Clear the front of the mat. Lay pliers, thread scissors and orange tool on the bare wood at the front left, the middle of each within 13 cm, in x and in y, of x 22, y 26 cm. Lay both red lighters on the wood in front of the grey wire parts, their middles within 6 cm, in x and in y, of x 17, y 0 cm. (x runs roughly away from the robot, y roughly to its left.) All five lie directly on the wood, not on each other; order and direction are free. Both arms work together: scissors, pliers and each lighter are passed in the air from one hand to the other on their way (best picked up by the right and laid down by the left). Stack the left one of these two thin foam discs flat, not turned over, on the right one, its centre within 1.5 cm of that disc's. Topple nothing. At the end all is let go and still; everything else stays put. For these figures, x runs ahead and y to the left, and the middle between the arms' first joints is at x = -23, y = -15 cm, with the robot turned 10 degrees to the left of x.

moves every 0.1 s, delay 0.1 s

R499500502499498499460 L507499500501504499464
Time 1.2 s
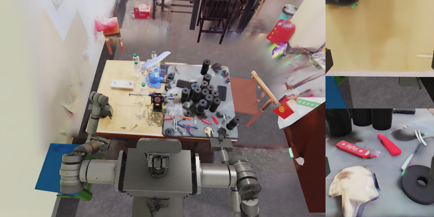C560 R610818386504536593600500496081e614795235 L398817412499600500600501495080e389794353

R495498505498496499460 L516499499501508498464
R494497510496491497478 L530497499503515496483
R493496513494488496500 L543495499504521494500
R494494518492484493500 L553494497505526493500
R493493521491481492500 L560493497506530492500e503501501
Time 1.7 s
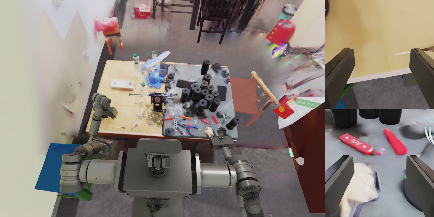C560 R609819390493545589600497509042e628795244 L411815411506600505596495472044e392794353

R494491524491479492500 L562493497506531492500e501499503
R494492525490479491500e552493570 L559493496507530493500
R495492525490479491500e538494573 L560493496507530492500
R494490526490479492500 L561492496506531492500
R495490527490480492500 L561492496506530493500
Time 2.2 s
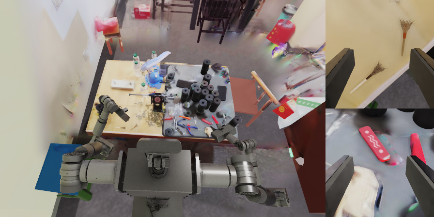C560 R605819400470565570588491546042e655792275 L442811409525596508566489425044e396794355

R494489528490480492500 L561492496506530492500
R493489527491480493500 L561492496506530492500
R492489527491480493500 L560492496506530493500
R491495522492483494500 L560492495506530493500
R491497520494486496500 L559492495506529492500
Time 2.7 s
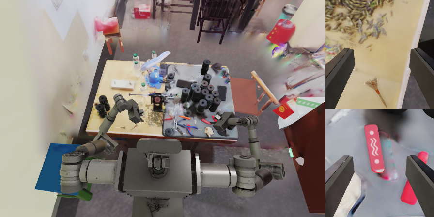C560 R604818410460582541565494576042e659789310 L473807406542591501515494401044e404790360

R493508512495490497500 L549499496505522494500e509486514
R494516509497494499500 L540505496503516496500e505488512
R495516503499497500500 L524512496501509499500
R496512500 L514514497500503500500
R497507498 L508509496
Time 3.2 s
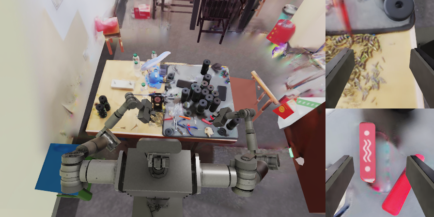C560 R603823415459586531556497583042e655788322 L493808405549587493485500401044e408786364

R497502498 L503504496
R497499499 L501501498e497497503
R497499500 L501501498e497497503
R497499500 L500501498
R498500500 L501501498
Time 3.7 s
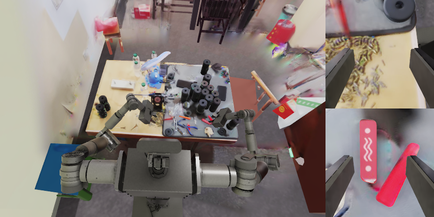C560 R603825415459586531556497583042e655789321 L494809404549587493485500401044e408786364

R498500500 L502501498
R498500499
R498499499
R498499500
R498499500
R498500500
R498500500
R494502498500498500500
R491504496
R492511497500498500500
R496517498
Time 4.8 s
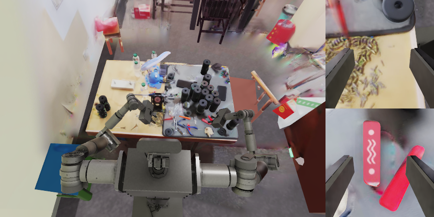C560 R601826414459586530554497584042e654789320 L494810404548587492484500401044e408786364

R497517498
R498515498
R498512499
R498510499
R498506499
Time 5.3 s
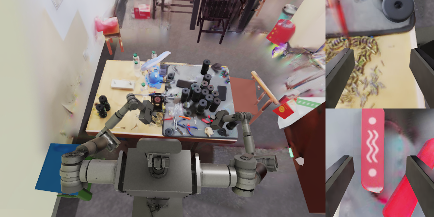C560 R601833415458586531554496584042e653791318 L494810404548587492484500401044e408786364

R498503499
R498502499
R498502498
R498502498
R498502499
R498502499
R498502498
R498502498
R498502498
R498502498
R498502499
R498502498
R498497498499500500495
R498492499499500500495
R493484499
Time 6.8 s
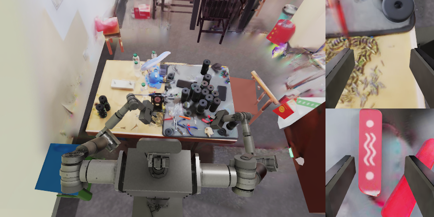C560 R601833415458586530554496584039e653791319 L494810404548587492484500401044e408786364

R487477499
R487487501
R490500502
R494503500
R497501499
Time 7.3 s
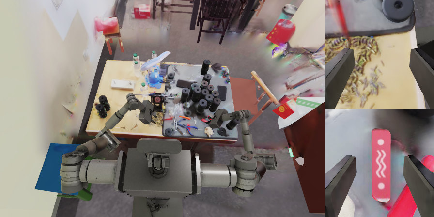C560 R597828414459586530554497584038e652791321 L494810404548587492484500401044e408786364

hold
R498500499
R498499500
hold
R498500499
R498500499
R498499500
R498499500
hold
R498500500
R498500500
hold
R499503500
R499507500
R499510500
R499512499
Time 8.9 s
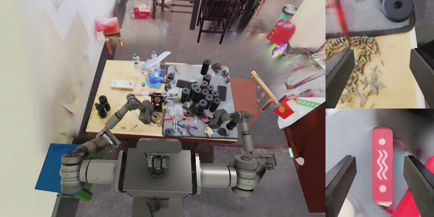C560 R597830414458586530554497584038e652791321 L494810404548587492484500401044e408786364

R499511499
R500510499
R499506499
R499502499
hold
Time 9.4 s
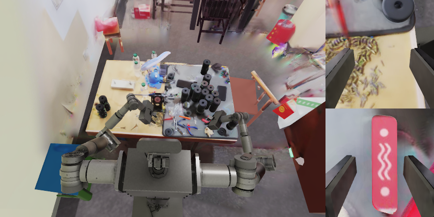C560 R597835414458586529554497584038e651792319 L494810404548587492484500401044e408786364

hold
R499500500500499499463
R500500500500500499463
R500499501500500500481
R500499500500500500482
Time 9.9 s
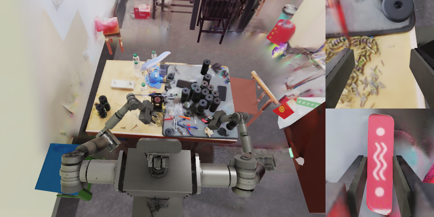C560 R597835414459586529554497584019e651792320 L494810404548587492484500401044e408786364

R500500500500500500482
R499492500
R499484500
R492469498501499500490
R484458495501498500490
R463469488501495500490
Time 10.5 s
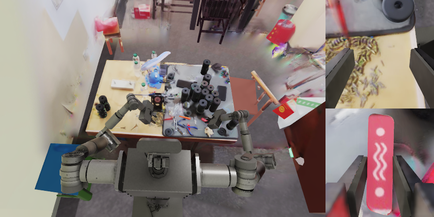C560 R594826413459586528553497585019e650792323 L494810404548587492484500401044e408786364

R445483482500493500490
R436494477499491500490
R434496478500491501490
R433498480500491501490
R432498483500491500490
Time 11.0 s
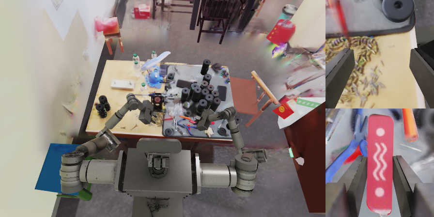C560 R566820404455587523542498591019e639794332 L494810404548587492484500401044e408786364

R430498488500490500490
R429497491500490501490
R430497496499491501490
R429497499499490501490
R435496501499491500490
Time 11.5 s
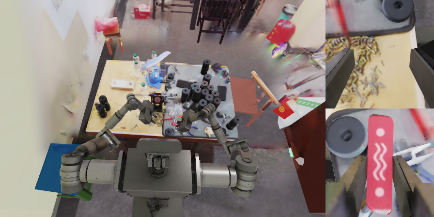C560 R531820401452587514527500596019e617795344 L494810404548587492484500401044e408786364

R442496501500492500490
R458497501500494501490e465494510
R472498500500496501490e475496505
R486499500
R496499500
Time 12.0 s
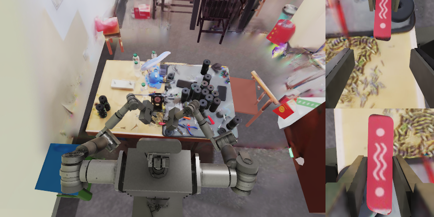C560 R510819402451587508517501598019e600793351 L494810404548587492484500401044e408786364

hold
hold
L505506499500501500500
L510512498500502500500
L512517497500503500500
L513519496e499499501
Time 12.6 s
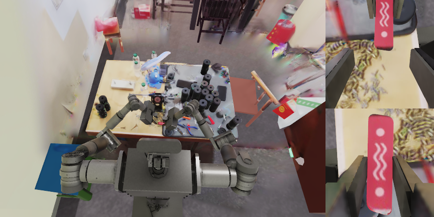C560 R509819402451587508517500599019e599792351 L497812404548587492482501402044e409786364

L511516497e497498502
L505514498500501501500
L503507499
L501502500
hold
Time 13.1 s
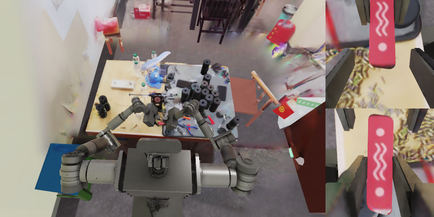C560 R509819402451587508517500599019e599792351 L501819403548587491481500402044e409786364

hold
hold
L500501500500500500460
L500501500500500500460
L500500500500500500475
L500500500500500500482
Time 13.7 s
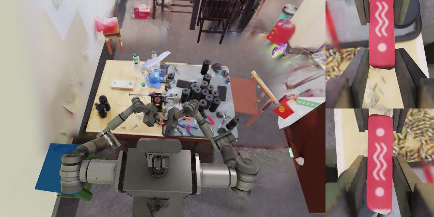C560 R509819402451587508517500599019e599792351 L501819403548587491481500402019e409786364

L500500500500500500482
L500500500500500500482
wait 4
R500500500500500500540 L500499500
R500500500500500499540
R504495499500500500540 L496500501
R508491499500500500528 L491501501e488496504
R518487495500503498516 L482503500500505500490e481494506
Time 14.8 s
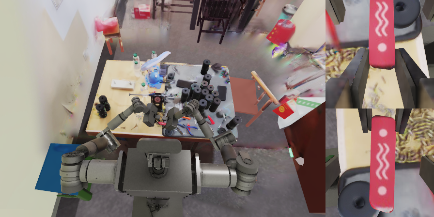C560 R510818402451587508516500599070e599792351 L500819403548587491480500402019e408786364

R525484491500506496500 L474507500500510501490
R521497485500512493500 L475510498500515501490
R515512481501516490500 L478512496500518501490
R507523483501510493500 L484511496500516501490
R502526489500505496500 L488509496500513500490
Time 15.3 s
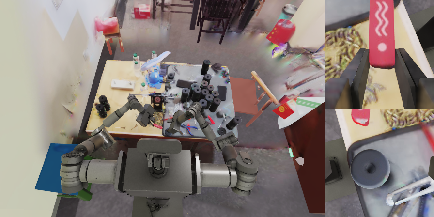C560 R519817395463592516534497594079e602793350 L490823401544587479457501410019e401783367

R501523494499503498500 L492506497500510500490
R500518498 L495505498500506501490
R501510499 L498502499
R501504499
hold
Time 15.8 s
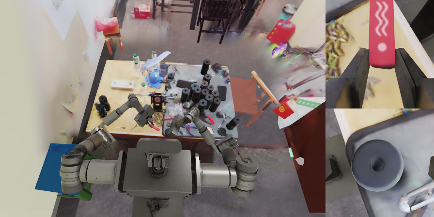C560 R520826393466593517538497593079e603797345 L487826400541588474446500416019e400782368

hold
R499507500 L500508500
R499515499 L500516500
R500519498 L500519500
R500520499 L500521499
R500517499 L500518499
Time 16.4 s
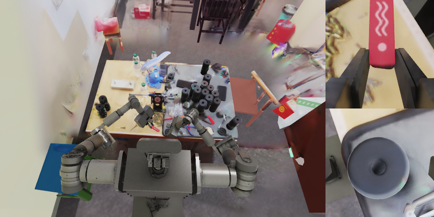C560 R519831393466592517537497593079e603799343 L487832400540588474445501416019e400783367

R500515498 L500515499
R500509499 L500509500
R501503499 L500503500
hold
hold
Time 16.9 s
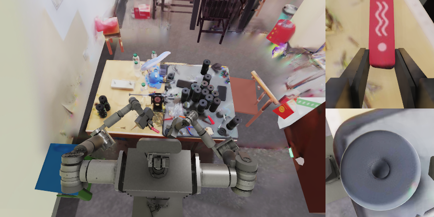C560 R519836393466593517538497593079e604800341 L486837400540588474445500416019e400784366

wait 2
R500500500500500500495 L500500500500500499526
R500501500500500500495 L500500500500500499526
R500500500500500500492 L499500500499500500518
R500500500500500500492
R500500500500500500492
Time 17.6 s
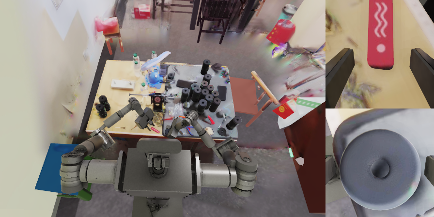C560 R519836393466593517538497593071e604800341 L486837400541587473445500416044e400785366

R500500500500500500492
R500500500500500500492
R500500500500500500492
R500500500500500500492
R500500500500500500492
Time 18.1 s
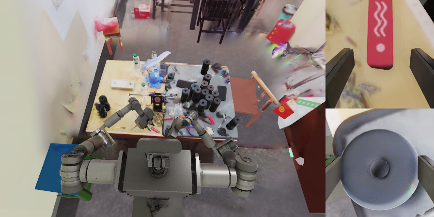C560 R519836393466593517538497593056e604800341 L486837400541587473445500416044e400785366

R500500500500500500492
R500500500500500500495
R500500500500500500495
R500493500500500500506 L500497500
R500486500 L499494500
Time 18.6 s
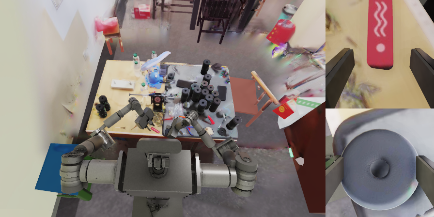C560 R519836393466593516537497593055e604800341 L486837400541587473445500416044e400784366

R508474502501504500500 L498488502
R516465503501508500500 L497483503
R535474504501516501500 L498476504501497499500
R553486506501525502500 L499471505500495499500
R563497505500528501500 L503467505499490498500
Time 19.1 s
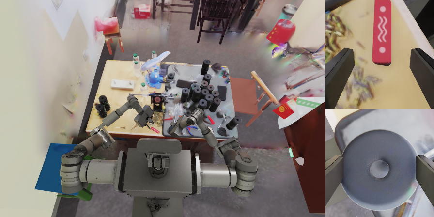C560 R530824393469592523554497584055e608799342 L486828401542587474447500415044e399783367

R564500504500528501500 L508464506500485497500
R564500503500528500500 L510465506500484496500
R564500503500528500500 L511467505499483496500
R563500504501528501500e522507473 L511473504499485497500
R564501503500528501500e520506473 L511478502500488497500
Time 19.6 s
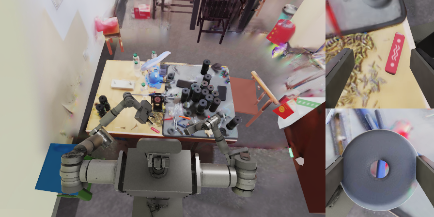C560 R562822395483592537589498546055e622802329 L490810404552584486473501404044e398783367

R563501502500528501500 L512492500500492498500
R563500503500528501500 L514505499500496499500e512508493
R563500502500528501500 L510508498e510507494
R563500502500528500500 L508506497
R563500502500528500500 L503504499
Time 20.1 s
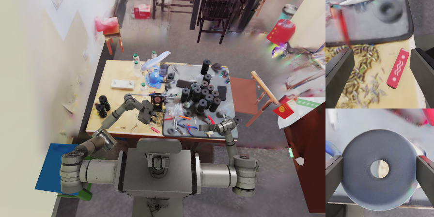C560 R595822395502591541600500495055e631803318 L495809404555583491483501401044e402786365

R562499503500528501500
R556499503500524501500
R549500502500521501500
R534500501500515500500
R521500500500510500500
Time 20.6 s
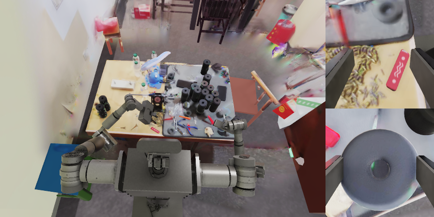C560 R623822395518591537588501453054e637802314 L496809404555583491483501401044e402786364

R510500501500505500500
R503500500
hold
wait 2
R500507500
R500514500
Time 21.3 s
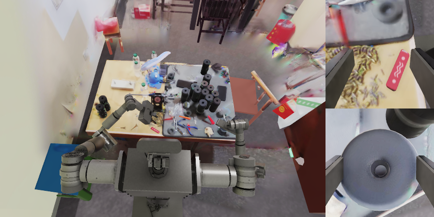C560 R627822395521591535585501447054e638802313 L496809404555583491484501401044e402786364

R500519499
R500520498
R500518498
R500515498
R500508499
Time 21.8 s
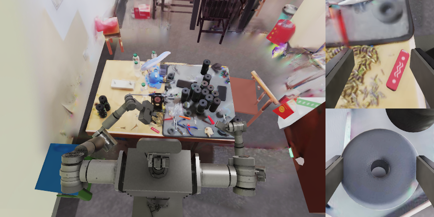C560 R628830395521591535585501447054e638803308 L496809404555583491484501401044e402786364

R500503499
hold
hold
R500500500500500500526
R500500500500500500526
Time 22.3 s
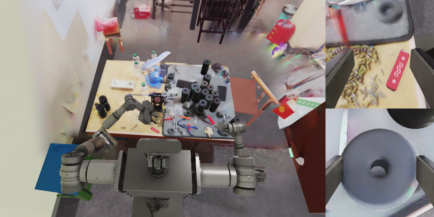C560 R628832395521591535585501447061e638803307 L496809404555583491484501401044e402786364

R500500500500500500512
hold
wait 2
R499493499
R499486498
R494473500500494500500
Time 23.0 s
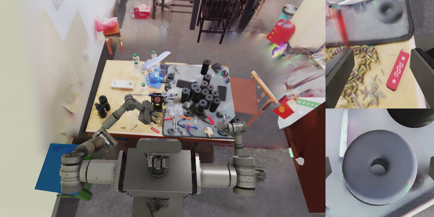C560 R627830394521591535585500447079e638803308 L496809404555583491484501401044e402786364

R490463500500489500500
R486470505500480500500
R481481509499472499500
R481490509498471498500
R482493510498471499500
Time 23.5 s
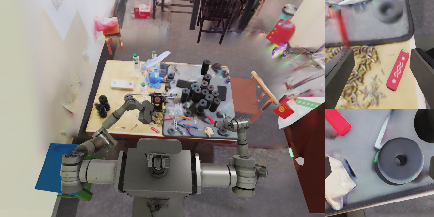C560 R619818396508592537598499480079e642799316 L496809404555583491484501401044e402786364

R483495514498471499500
R483496519498471499500
R485497530498473499500
R488496540498475499500
R493507533499483500500
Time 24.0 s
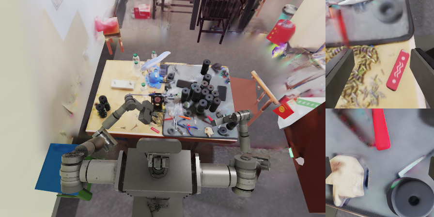C560 R611817407491594533594498533079e645794325 L496809404555583491484501401044e402786364

R496517523500491500500
R498521509499496500500
R499518502
R500511499
R500504498
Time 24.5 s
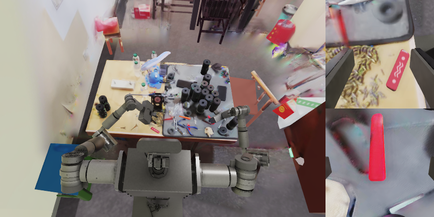C560 R609824415487594531589498545079e644793329 L496809404555583491484501401044e402786364

hold
hold
hold
R500508500500499500464
R500516499500499500464
R500520498499500500481
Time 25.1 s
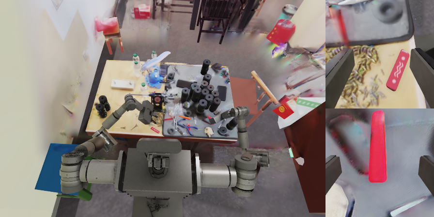C560 R609826415486594531589498546053e644793327 L496809404555583491484501401044e402786364

R499521498
R499518498
R500516498
R500508499
R500503499
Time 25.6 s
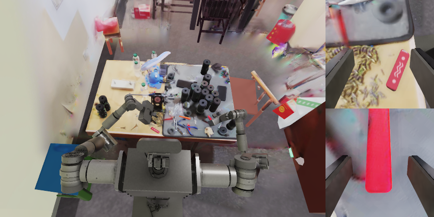C560 R609835415486594530589498546044e643796324 L496809404555583491484501401044e402786364

hold
hold
R500500500500499500460
R500500500500499500460
R500500500500500500474
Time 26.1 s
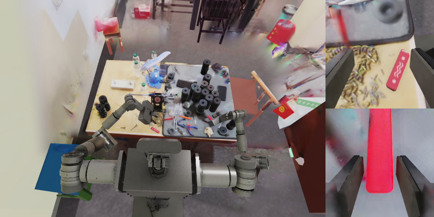C560 R609835414486594530589498546023e643796323 L496809404555583491484501401044e402786364

R500500500501500500481
R500500500501500500481
R500500500500500500481
R500492500
R500485500
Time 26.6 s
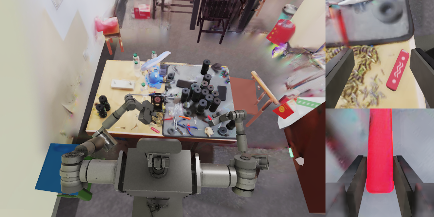C560 R609835414486594531589498546020e643796324 L496809404555583491484501401044e402786364

R494470497500498499490
R487459494500496499490
R468467485501489500490
R452481474501483500490
R444493469500481500490
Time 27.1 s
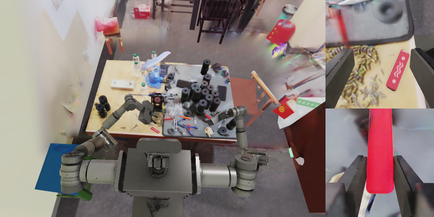C560 R600821409483594528583498556020e641793330 L496809404555583491484501401044e402786364

R442497470499480500490
R439498474499480500490
R437498480500481501490
R434498487500482501490
R433498493500483500490
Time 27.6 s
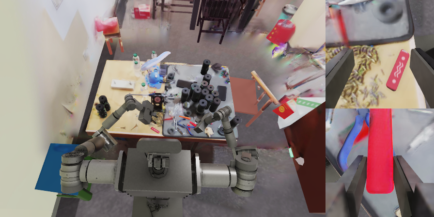C560 R569820397475595520559499581020e629796336 L496809404555583491484501401044e402786364

R432497500500484500490
R432497505499484500490
R432497507499485500490
R432496507500485500490
R438497505500486500490
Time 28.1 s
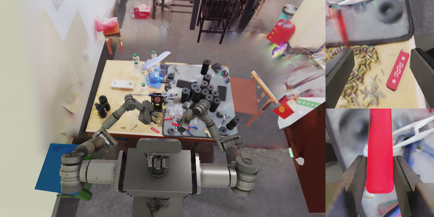C560 R535820399471595510534500594020e607793350 L496809404555583491484501401044e402786364

R445497505500488500490e455488513
R461497504500492500490e465492507
R473497501499495501490
R487499500500497501490
R496499500
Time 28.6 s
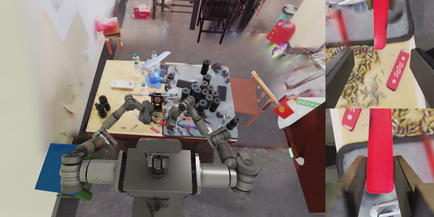C560 R515820402470595505518501598020e590788356 L496809404555583491484501401044e403786364

hold
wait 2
L503503500
L506507500
L511514499
L515518499500501500500
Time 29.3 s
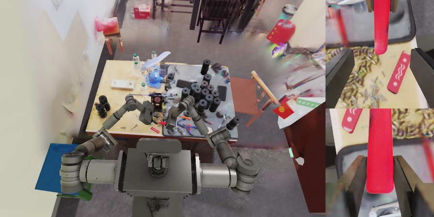C560 R514820402469595505518501598019e590788356 L498812404555583491484501401044e403787364

L513516498
L510512498
L507510498e499499501
L506509498e498498502
L502505500
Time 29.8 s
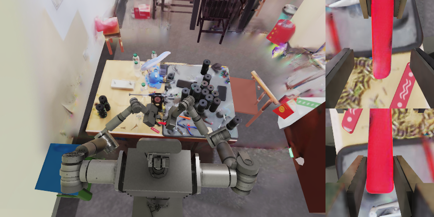C560 R514820402469595505518501598019e590788356 L503819403556583491483501402044e406788362

hold
hold
hold
L500500500500501500460
L500500500499501500460
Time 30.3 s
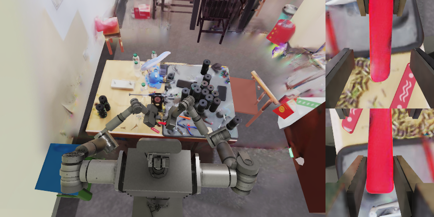C560 R514820402469595505518501598019e590788356 L504820403555583490483500402035e406788363

L500500500500500500475
L500500500500500500487
L500500500500500500487
L500500500500500500487
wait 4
R500500500500500500521
R500500500500500500521
R504494499499500500516 L497500500
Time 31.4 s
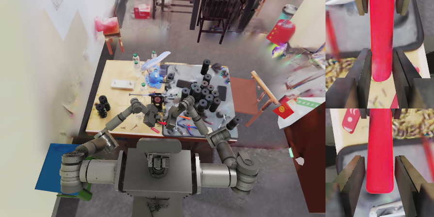C560 R514819402469595505518501598031e590787356 L504820403555583490482500402014e405787363

R509488499 L493500501
R522482505500501498500 L486501502
R534479510500502496500e509492508 L481501502500502500490
R546490522500503492500e512491510 L473503501500505500490
R552502529500504489500 L467505500500508500490
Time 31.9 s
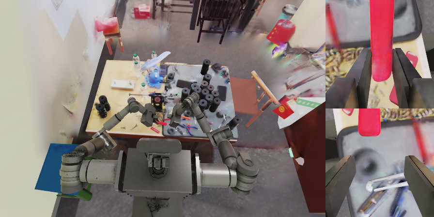C560 R525813404474596504518501598039e594785359 L498820403555582489479500402014e401787363

R556506532500504488500 L462508498500512500490
R557506533500504488500 L459509497500515501490
R554507532499505489500 L460508498500514501490
R551506529499504489500e510490507 L464507499500512500490
R535514520500503492500e503500500 L470506499500510500490
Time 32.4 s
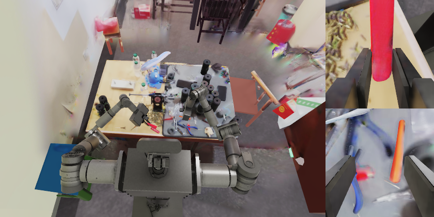C560 R553816419495600504524498597039e603779364 L479824401551582475456501410014e390784365

R518522510500502497500 L476505498500508501490
R508523503 L484504499500506501490
R503520500 L489502500500504500490
R501511499e494507494 L495501500
R501504499e494504497 L498500500
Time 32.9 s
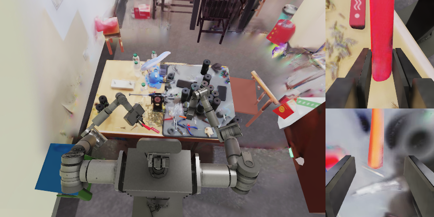C560 R561825423501600504526496596039e605780363 L470826401547583469445500416014e385782366

R498500499
hold
hold
R499508499500502500500 L500508500
R498516498500503500500 L500516500
R498519497499503500500 L499520500
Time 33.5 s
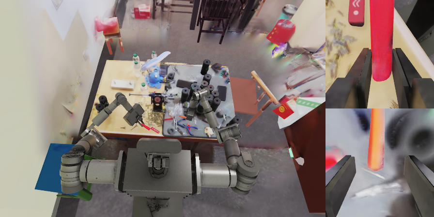C560 R561827422500600504527496596039e603782361 L469827401547583469445501417014e385782365

R499519497 L500522499
R499517498 L500519499
R499515499e493509492 L500515499
R500508499e493506494 L500508499
R498503498 L500503499
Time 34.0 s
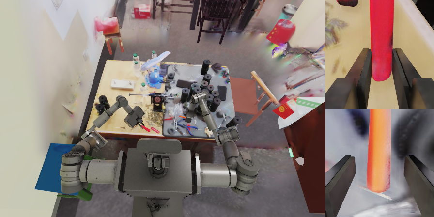C560 R561836422501600503530497595039e602786358 L469836401547583469445500416014e385785363

hold
hold
hold
R500500500500501500461 L500500500500500500531
R500499500500501500461 L500500500500500500531
R500500499500500500479 L500500500500500500521
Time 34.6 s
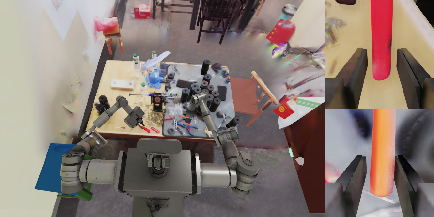C560 R561836421501600503530497595019e601786357 L469836401547583469445500417034e385785363

R500500500500500500484
R500500500500500500484
R500500500500500500484
R500492500 L499493501
R500485500 L497487502
R493470497 L501473505500497499500
R487459494500499500490 L506462506499495498500
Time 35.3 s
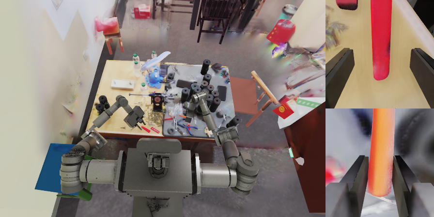C560 R561832421501600502530498595017e600785358 L469833401548582469446500416045e385785363

R466468485500496500490 L524459506498488494500
R450482475500495500490e461500497 L541460506498482491500
R442492467499494501490e455504490 L547463503498481490500
R439496465498494502490 L548465501497481490500
R446498469499494501490 L542477499497486492500e526517487
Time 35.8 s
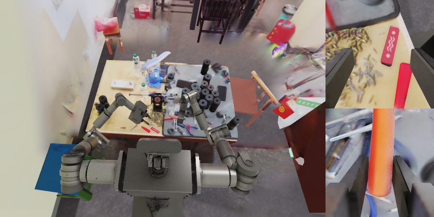C560 R540821411500600501524499597017e586783359 L485813404564575481471501404045e389786362

R452498472499494500490 L536489498498491494500e526515488
R466499480499496500490 L526501497499495496500
R477499487 L517508496
R490499494 L508507497
R497500498 L503502499
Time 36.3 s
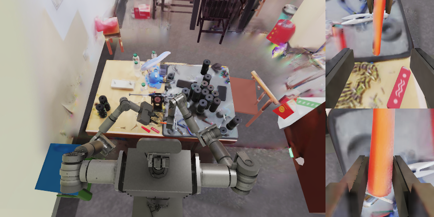C560 R522820401500600500518500598017e574783357 L499810403571569488484500401045e398792358

hold
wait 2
L505505500500501500500
L510511500500502500500
L515514500500502500500
L516515499500502500500
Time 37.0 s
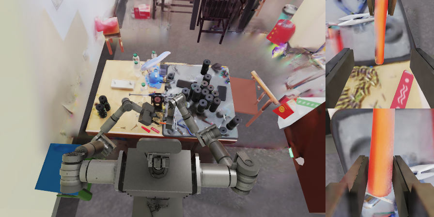C560 R521820401500600500517500598017e573783356 L502813403571569487482500402045e400792357

L514513498
L511510498
L506505499
L502502499
hold
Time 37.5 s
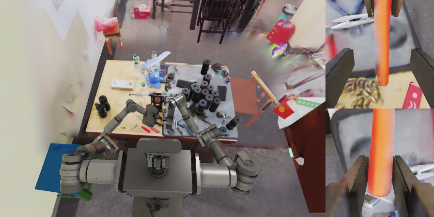C560 R521820401500600500517500598017e573783356 L507818403571569486481500402045e404793357

hold
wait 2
L500500500500500500460
L500500500500500500460
L500500500500500500475
L500500500500500500491
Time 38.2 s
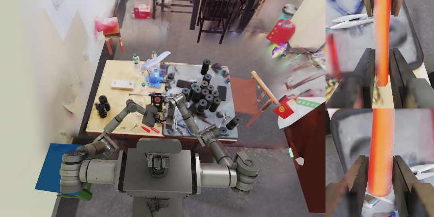C560 R521820401500600500518500598017e573783356 L507818403571569486481500402010e404793357

L500500500500501500491
L500500500500500500491
hold
hold
hold
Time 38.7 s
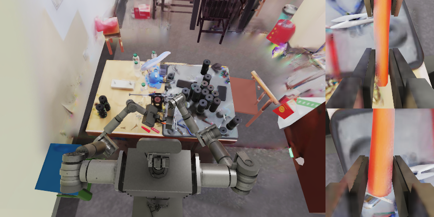C560 R521820401500600500518500598017e573783356 L507818403571569486480500402010e404793357

hold
R500499500500500500529 L500499500
R500499500500500500529
R502493500500500500521 L495500501
R505486500 L489501502
R509485505505510504500 L478501506500498501491
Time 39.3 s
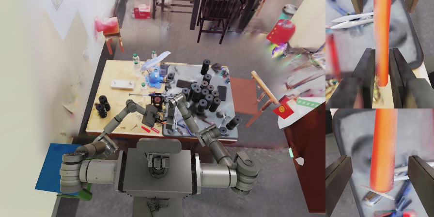C560 R522818400500600499518501598044e573783356 L506818403571569486480501402010e402793356

R513487509508519507500 L469501510500496501491
R514499510510524509500 L458504516500491500491
R513507511511527510500 L452505520500487500491
R512512509510527511500e520528474 L448507521500485500491
R512514510511527511500e519527472 L448507521500485500491
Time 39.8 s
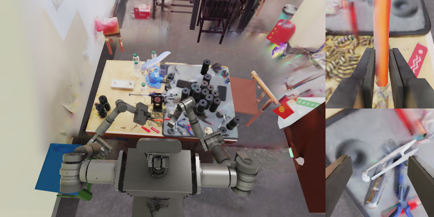C560 R528815405490598519555490583044e579791349 L488819410572569496494501400010e391795352

R513514510511527510500 L447508521499485501491
R512514508510527510500 L448507522499484501491
R510510502510527510500 L448507522500484500491
R509507497510527510500 L448507521500485500491
R506499488510526510500 L448507521500485501491
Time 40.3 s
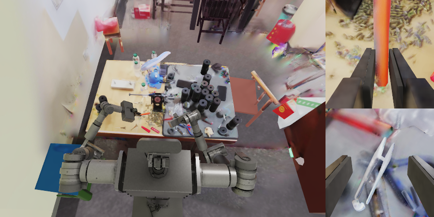C560 R534820410489588546591490541044e584803332 L462822423571569516522500403010e378798343

R504493479510525510500 L449506521500485501491
R501501479508518508500 L457506517500487500491
R500513482505512505500 L463505515500489500491e496504489
R500520490502506502500e508507481 L475504510500492500491e499503493
R499521495e511504491 L484502507500495500491
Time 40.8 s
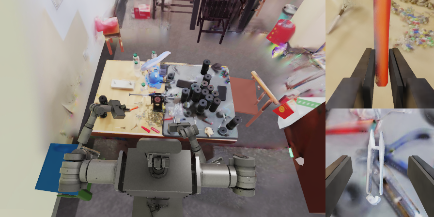C560 R535821403497579561600499506044e581810314 L440824433564569533544501410010e371799336

R502512499 L493501502
R502504499 L497500501
hold
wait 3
R498508500 L500508500
R497516500500502500500 L500516500
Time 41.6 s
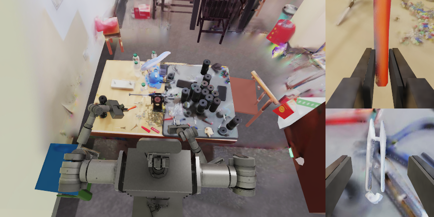C560 R535826402497579562600499506044e584811311 L438825434563569534547501412010e371800335

R497520499 L500521499
R497520498 L500522499
R499518498 L500519499
R500516499 L500516499
R500509499 L501509499
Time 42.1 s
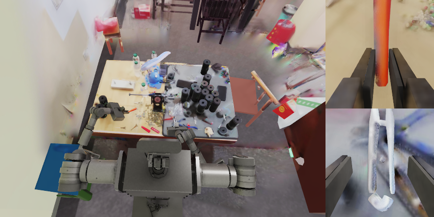C560 R534835402498579562600499504044e585812308 L437834434563569534547501412010e372801333

R501503499 L500503499
hold
hold
R500500500500500500460 L501500500500500500535
R500500500499500500460 L500500500500500500535
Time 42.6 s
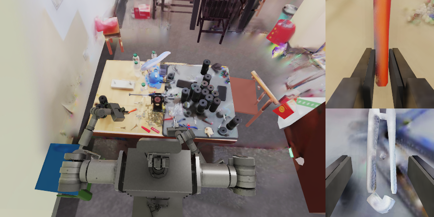C560 R534836402498579562600499504036e586812307 L437836434563569534547501412015e372802332

R500500500500500500474 L500500500500500500523
R499500500500500500478
R499500500500500500478
R500499501500500500478
R500492500 L498493498
R500484500 L496486497
R493472501500492500490 L502474492499503503500
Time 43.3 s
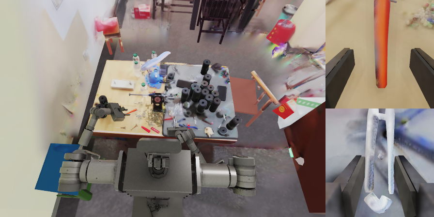C560 R534835402499579561600499504023e586812309 L437834434563569535547501412044e372801333

R487462502500484500490 L510464487499506505500
R483468504501476501490 L530465483499512510500
R480479504501470501490 L547473479498516514500
R483489503500470500490 L556472478499518514500
R482493504500470499490 L556472478499519514500
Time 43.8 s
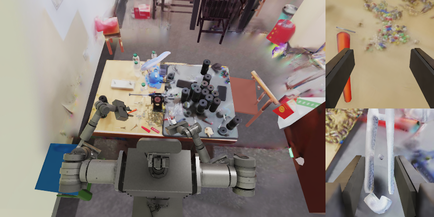C560 R525822401474580554590500544023e590810319 L450821423556581520530503405044e375795345

R482496504500469499490 L557472479498519515500
R482497504499469499490 L557472479498518515500
R482497504499470499490 L557472479499518514500e557468543
R481496504499470500490e501484530 L556472479499518514500
R483497504500473500490 L549482483499514511500
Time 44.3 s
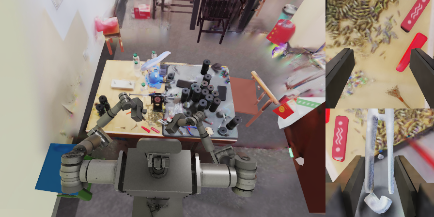C560 R514820402449581529550500587023e598804333 L477809410534594501497502400044e397782368

R484497503500476500490 L541492487499511508500
R488497502499482500490 L525504491499506504500
R492498503499489500490 L514511496
R496499502500495500490 L505509499
L501504499
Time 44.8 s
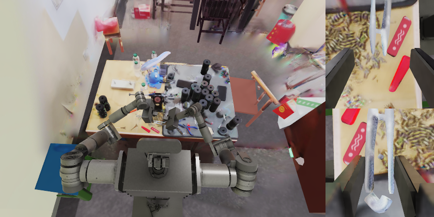C560 R507819404442581510519501598023e596798344 L490808405524597496484500401044e412774374

hold
hold
L503504500
L505509500500501500500
L508515500500503500500
L511520500
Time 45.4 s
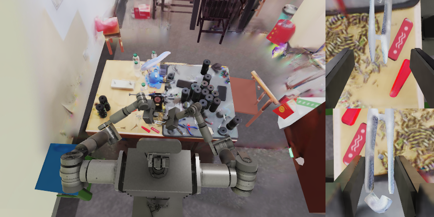C560 R507819404442581510518501598023e596797344 L492811405524597496483500401044e413775373

L509519500
L506515499500501500500
L504512499
L503510499
L502506499
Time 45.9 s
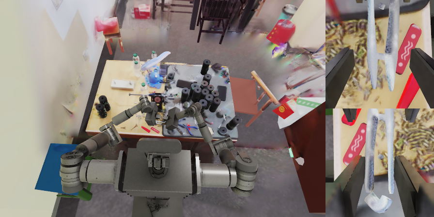C560 R507819404442581510518501598022e596797344 L496819405524597496481501402044e415777371

L501502500
hold
hold
hold
L500500500500501500460
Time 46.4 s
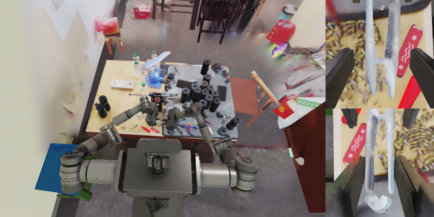C560 R507819404442581510518501598022e596797344 L496820405524597496481500402044e415778371

L500500500500501500460
L500500500500500500475
L500500500500500500478
L500500500500500500478
L499500500500500500478
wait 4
R500499500500500500522 L500499500
R500499500500500500522
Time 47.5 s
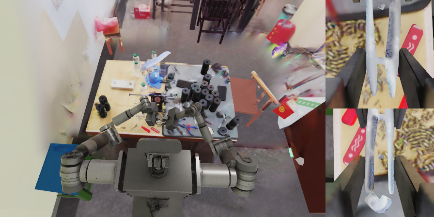C560 R507819404442581510518501598025e596797344 L496821405524597496480501402023e414778371

R504496499500500500517 L494500501
R508494499 L487501502
R517488498 L472502505500498500490
R525484497500502500500 L460502507500496500490
R537488495501507499500 L447504508500493501490
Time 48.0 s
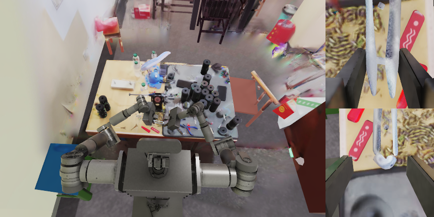C560 R512815402442581509517501598043e599798344 L489820407525597496481501402023e408779370

R546494492501510498500 L440506509500491501490
R551502490500513497500 L437507509499490500490
R552505490500515497500 L436507509499490500490
R553507488500515497500 L437507513500489501490e462507483
R553507488500514497500 L439507517500489501490e466504485
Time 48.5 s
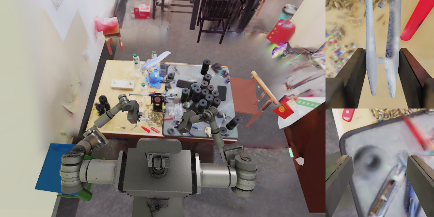C560 R535813397448583522538500592043e613801335 L459822412525597500497501400023e387783366

R553506488499514497500 L444506525500490500490
R553506488499515496500 L445505531500491500490
R545509490500513497500 L451505539500491501490
R537511491500510498500 L456504545500491501490
R524518493500506498500 L467501544500493500490
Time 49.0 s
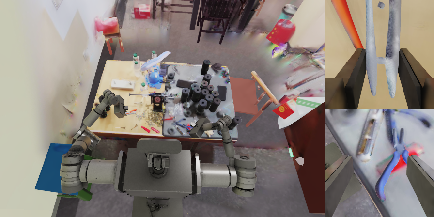C560 R560816390459585532559498581043e627804321 L433826428524597503513500401023e374780363

R512524496500503499500 L475500541500495500490
R504521497 L484500530500497500490
R502516498 L491499520
R500508499 L497499509
R501503499 L499499503
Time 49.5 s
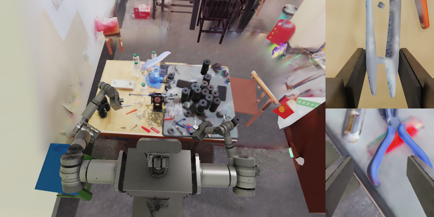C560 R564824389462586534563497578043e631806312 L423827444524597505519500402023e374773370

hold
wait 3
R498505499 L500505500
R497510499500501500500 L501510500500499500490
R497515498 L500515499
R496518498499502500500 L500520499
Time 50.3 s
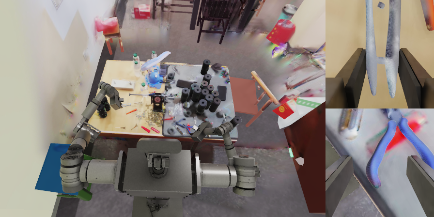C560 R564827389462586535564497577043e631806309 L423828445524597505520501402023e375773370

R497517498 L500518499
R497514498 L500515498
R499512499 L500512499
R500511499 L500511499
R500507499 L500506499
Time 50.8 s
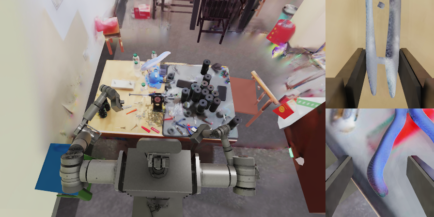C560 R563835389463586535565497576043e631807305 L423836445524597505520500402023e376775368

R500502499 L500502499
hold
hold
R500500500501501500460 L500500500500500500522
R500500500501501500460 L500500500500500500522
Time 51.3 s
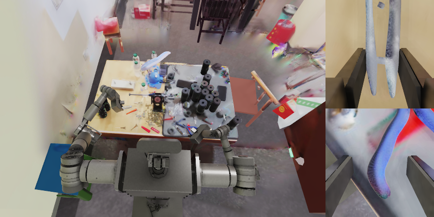C560 R563836389463586535565497576034e630807304 L423837445524597505520500402026e376776368

R500500499500500500475 L500500500500500500516
R500500500499500500477
R500500500500500500477
R499500500500500500477
R500496500 L499493500
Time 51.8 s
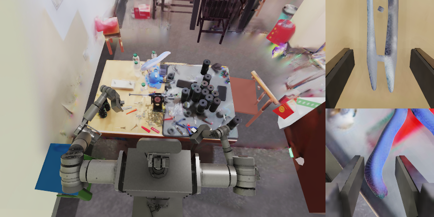C560 R563836389463586535565497576024e630807304 L423837445524597505520500402044e376776368

R500491500 L498485500
R499482501 L504472492
R498475502 L509463485
R486469505501496500490 L524469471501502500500
R476466506501494500490 L536479459501503500500
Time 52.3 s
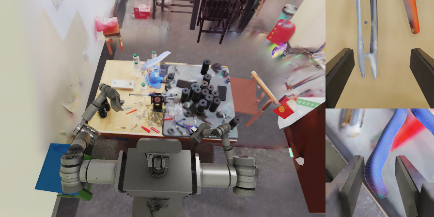C560 R562829388463587534564498576024e629807310 L426825439524597505520501402044e375775368

R463475509501491501490 L547484458500505500500
R454487510500489501490 L552483464500507500500
R451494509499488501490 L558481474500508499500
R450494509500488501490 L560480480500509499500
R450495509500488500490 L562478482500509500500
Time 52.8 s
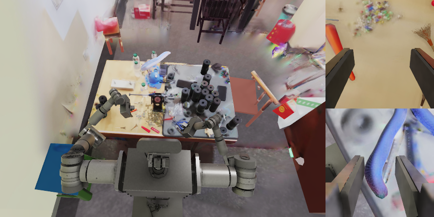C560 R543821393457586526550499586024e616805327 L450816421524597502510500401044e385780367

R450496508499488500490 L562478483501509500500e548494514
R452495508499488500490 L562478483501510499500e548492512
R454496507499489500490 L562478482500509499500
R461496506500491501490 L551487486500507499500
R468496505500492501490 L543496489500506499500
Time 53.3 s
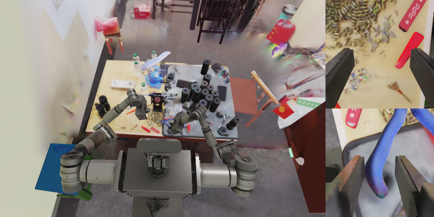C560 R519820397453587515531500595024e601800340 L480806411525597499495500400044e406776373

R479498503499495500490 L526506493500503500500
R486498502500497500490 L514512497e502499501
R493499501 L505509500e496498502
R497499500 L499504500
hold
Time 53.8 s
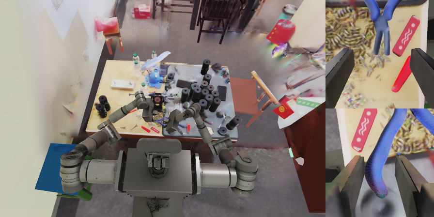C560 R511819399452587512525501597024e595797344 L490809408524597498490500400044e412774374

hold
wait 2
L504507500
L507514499
L508519499500501500500
L509522498
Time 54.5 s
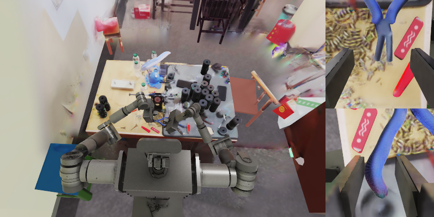C560 R511819399452587512525501597024e595797345 L491813409525597498491501400044e412775373

L507519498
L505516498
L502508499
L501503499
hold
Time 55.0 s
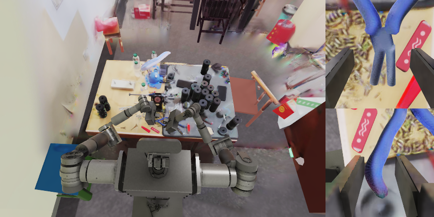C560 R511819399452587512525501597024e595797345 L494820408525597498490500400044e413778371

hold
L500499500500501500460
L500500500500501500460
L500500500500500500475
L500500500500500500484
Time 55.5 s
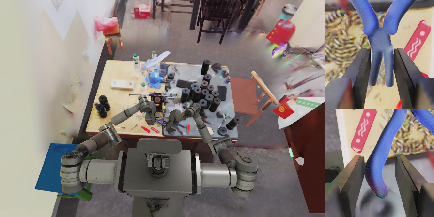C560 R511819399452587512525501597024e595797345 L494820408525597498490500401017e413778371

L500500500500500500484
L500500500500500500484
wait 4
R500500500500500500521
R501500500500500500521 L500499500
R502498500500500500516 L492500501
R503497500 L485501502
R506494499 L468503504
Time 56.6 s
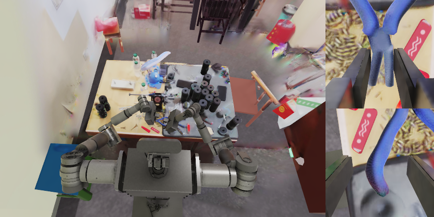C560 R511819399451587512524500597043e595797345 L493820408525597498489501401017e411778371

R509492498 L455504505500501500490
R513489498 L442508507
R516487498 L436510508500501501490
R520487498 L433512509500501501490
R524488497 L432511509500501501490
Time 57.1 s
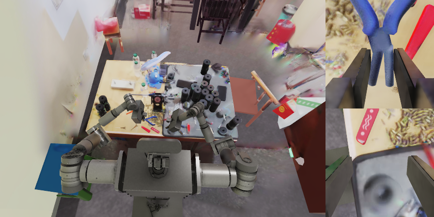C560 R517813397451587512523500597043e598797346 L468823412525597498486501401017e392781368

R524491497 L432511508499501501490
R522493497 L432511509500501500490e459501483
R519496497 L435511509500501500490e462500482
R516498498 L439511507
R511499499 L452511505500500501490
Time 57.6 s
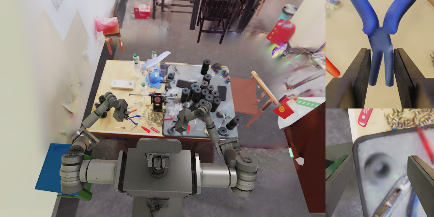C560 R527809395451586512524500597043e605796345 L435828417525597496482501402017e371781361

R507499499 L465513503
R504499499 L480515502
L489515501
L495514500
L497514499
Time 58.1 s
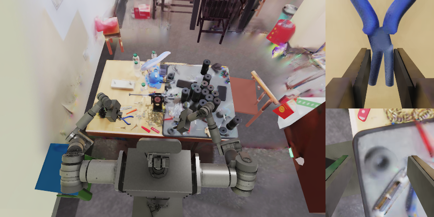C560 R530809395451586512524500597043e607797344 L422834419524597496482501402017e363781357

L499508499
L500503499
hold
hold
L499500500500501500528
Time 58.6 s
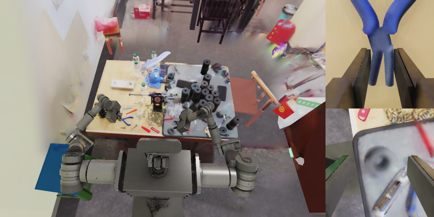C560 R530809395451586512524500597043e607797344 L422837419524597496482500402017e363782356

L499500500500501500528
L500500500500500500520
hold
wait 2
L499495500
L499490500
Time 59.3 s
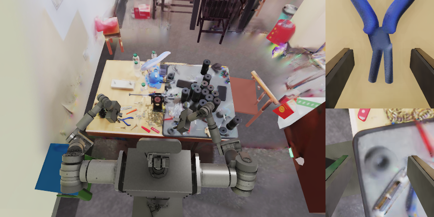C560 R530809395451586512524500597043e607797344 L422837419524597496482500402045e363781356

L498480501
L498471502
L500468502
L501468501
L502476501
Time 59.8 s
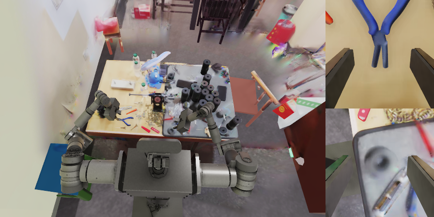C560 R530809395451586512524500597043e607797344 L421826418524597496482500402045e362778359

L502484502
L501492501
L500497501
hold
hold
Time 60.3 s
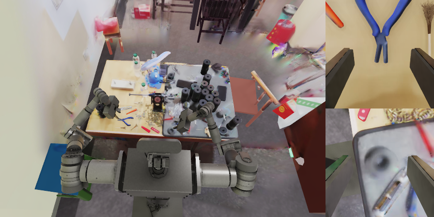C560 R530809395451586512524500597043e607797344 L422820419524597496482501402045e362775361

hold
hold
hold
hold
hold
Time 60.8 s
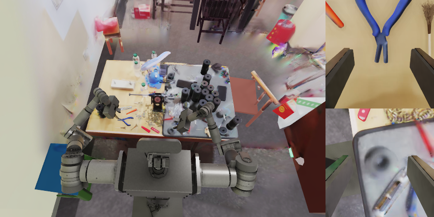C560 R530809395451586512524500597043e607797344 L422820419524597496482501402045e362775361

hold
hold
hold
hold
hold
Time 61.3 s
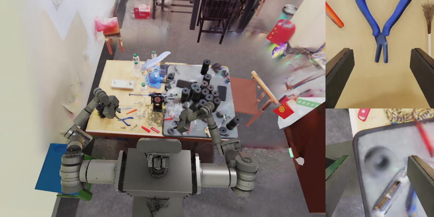C560 R530809395451586512524500597043e607797344 L422820419524597496482501402045e362775361

done
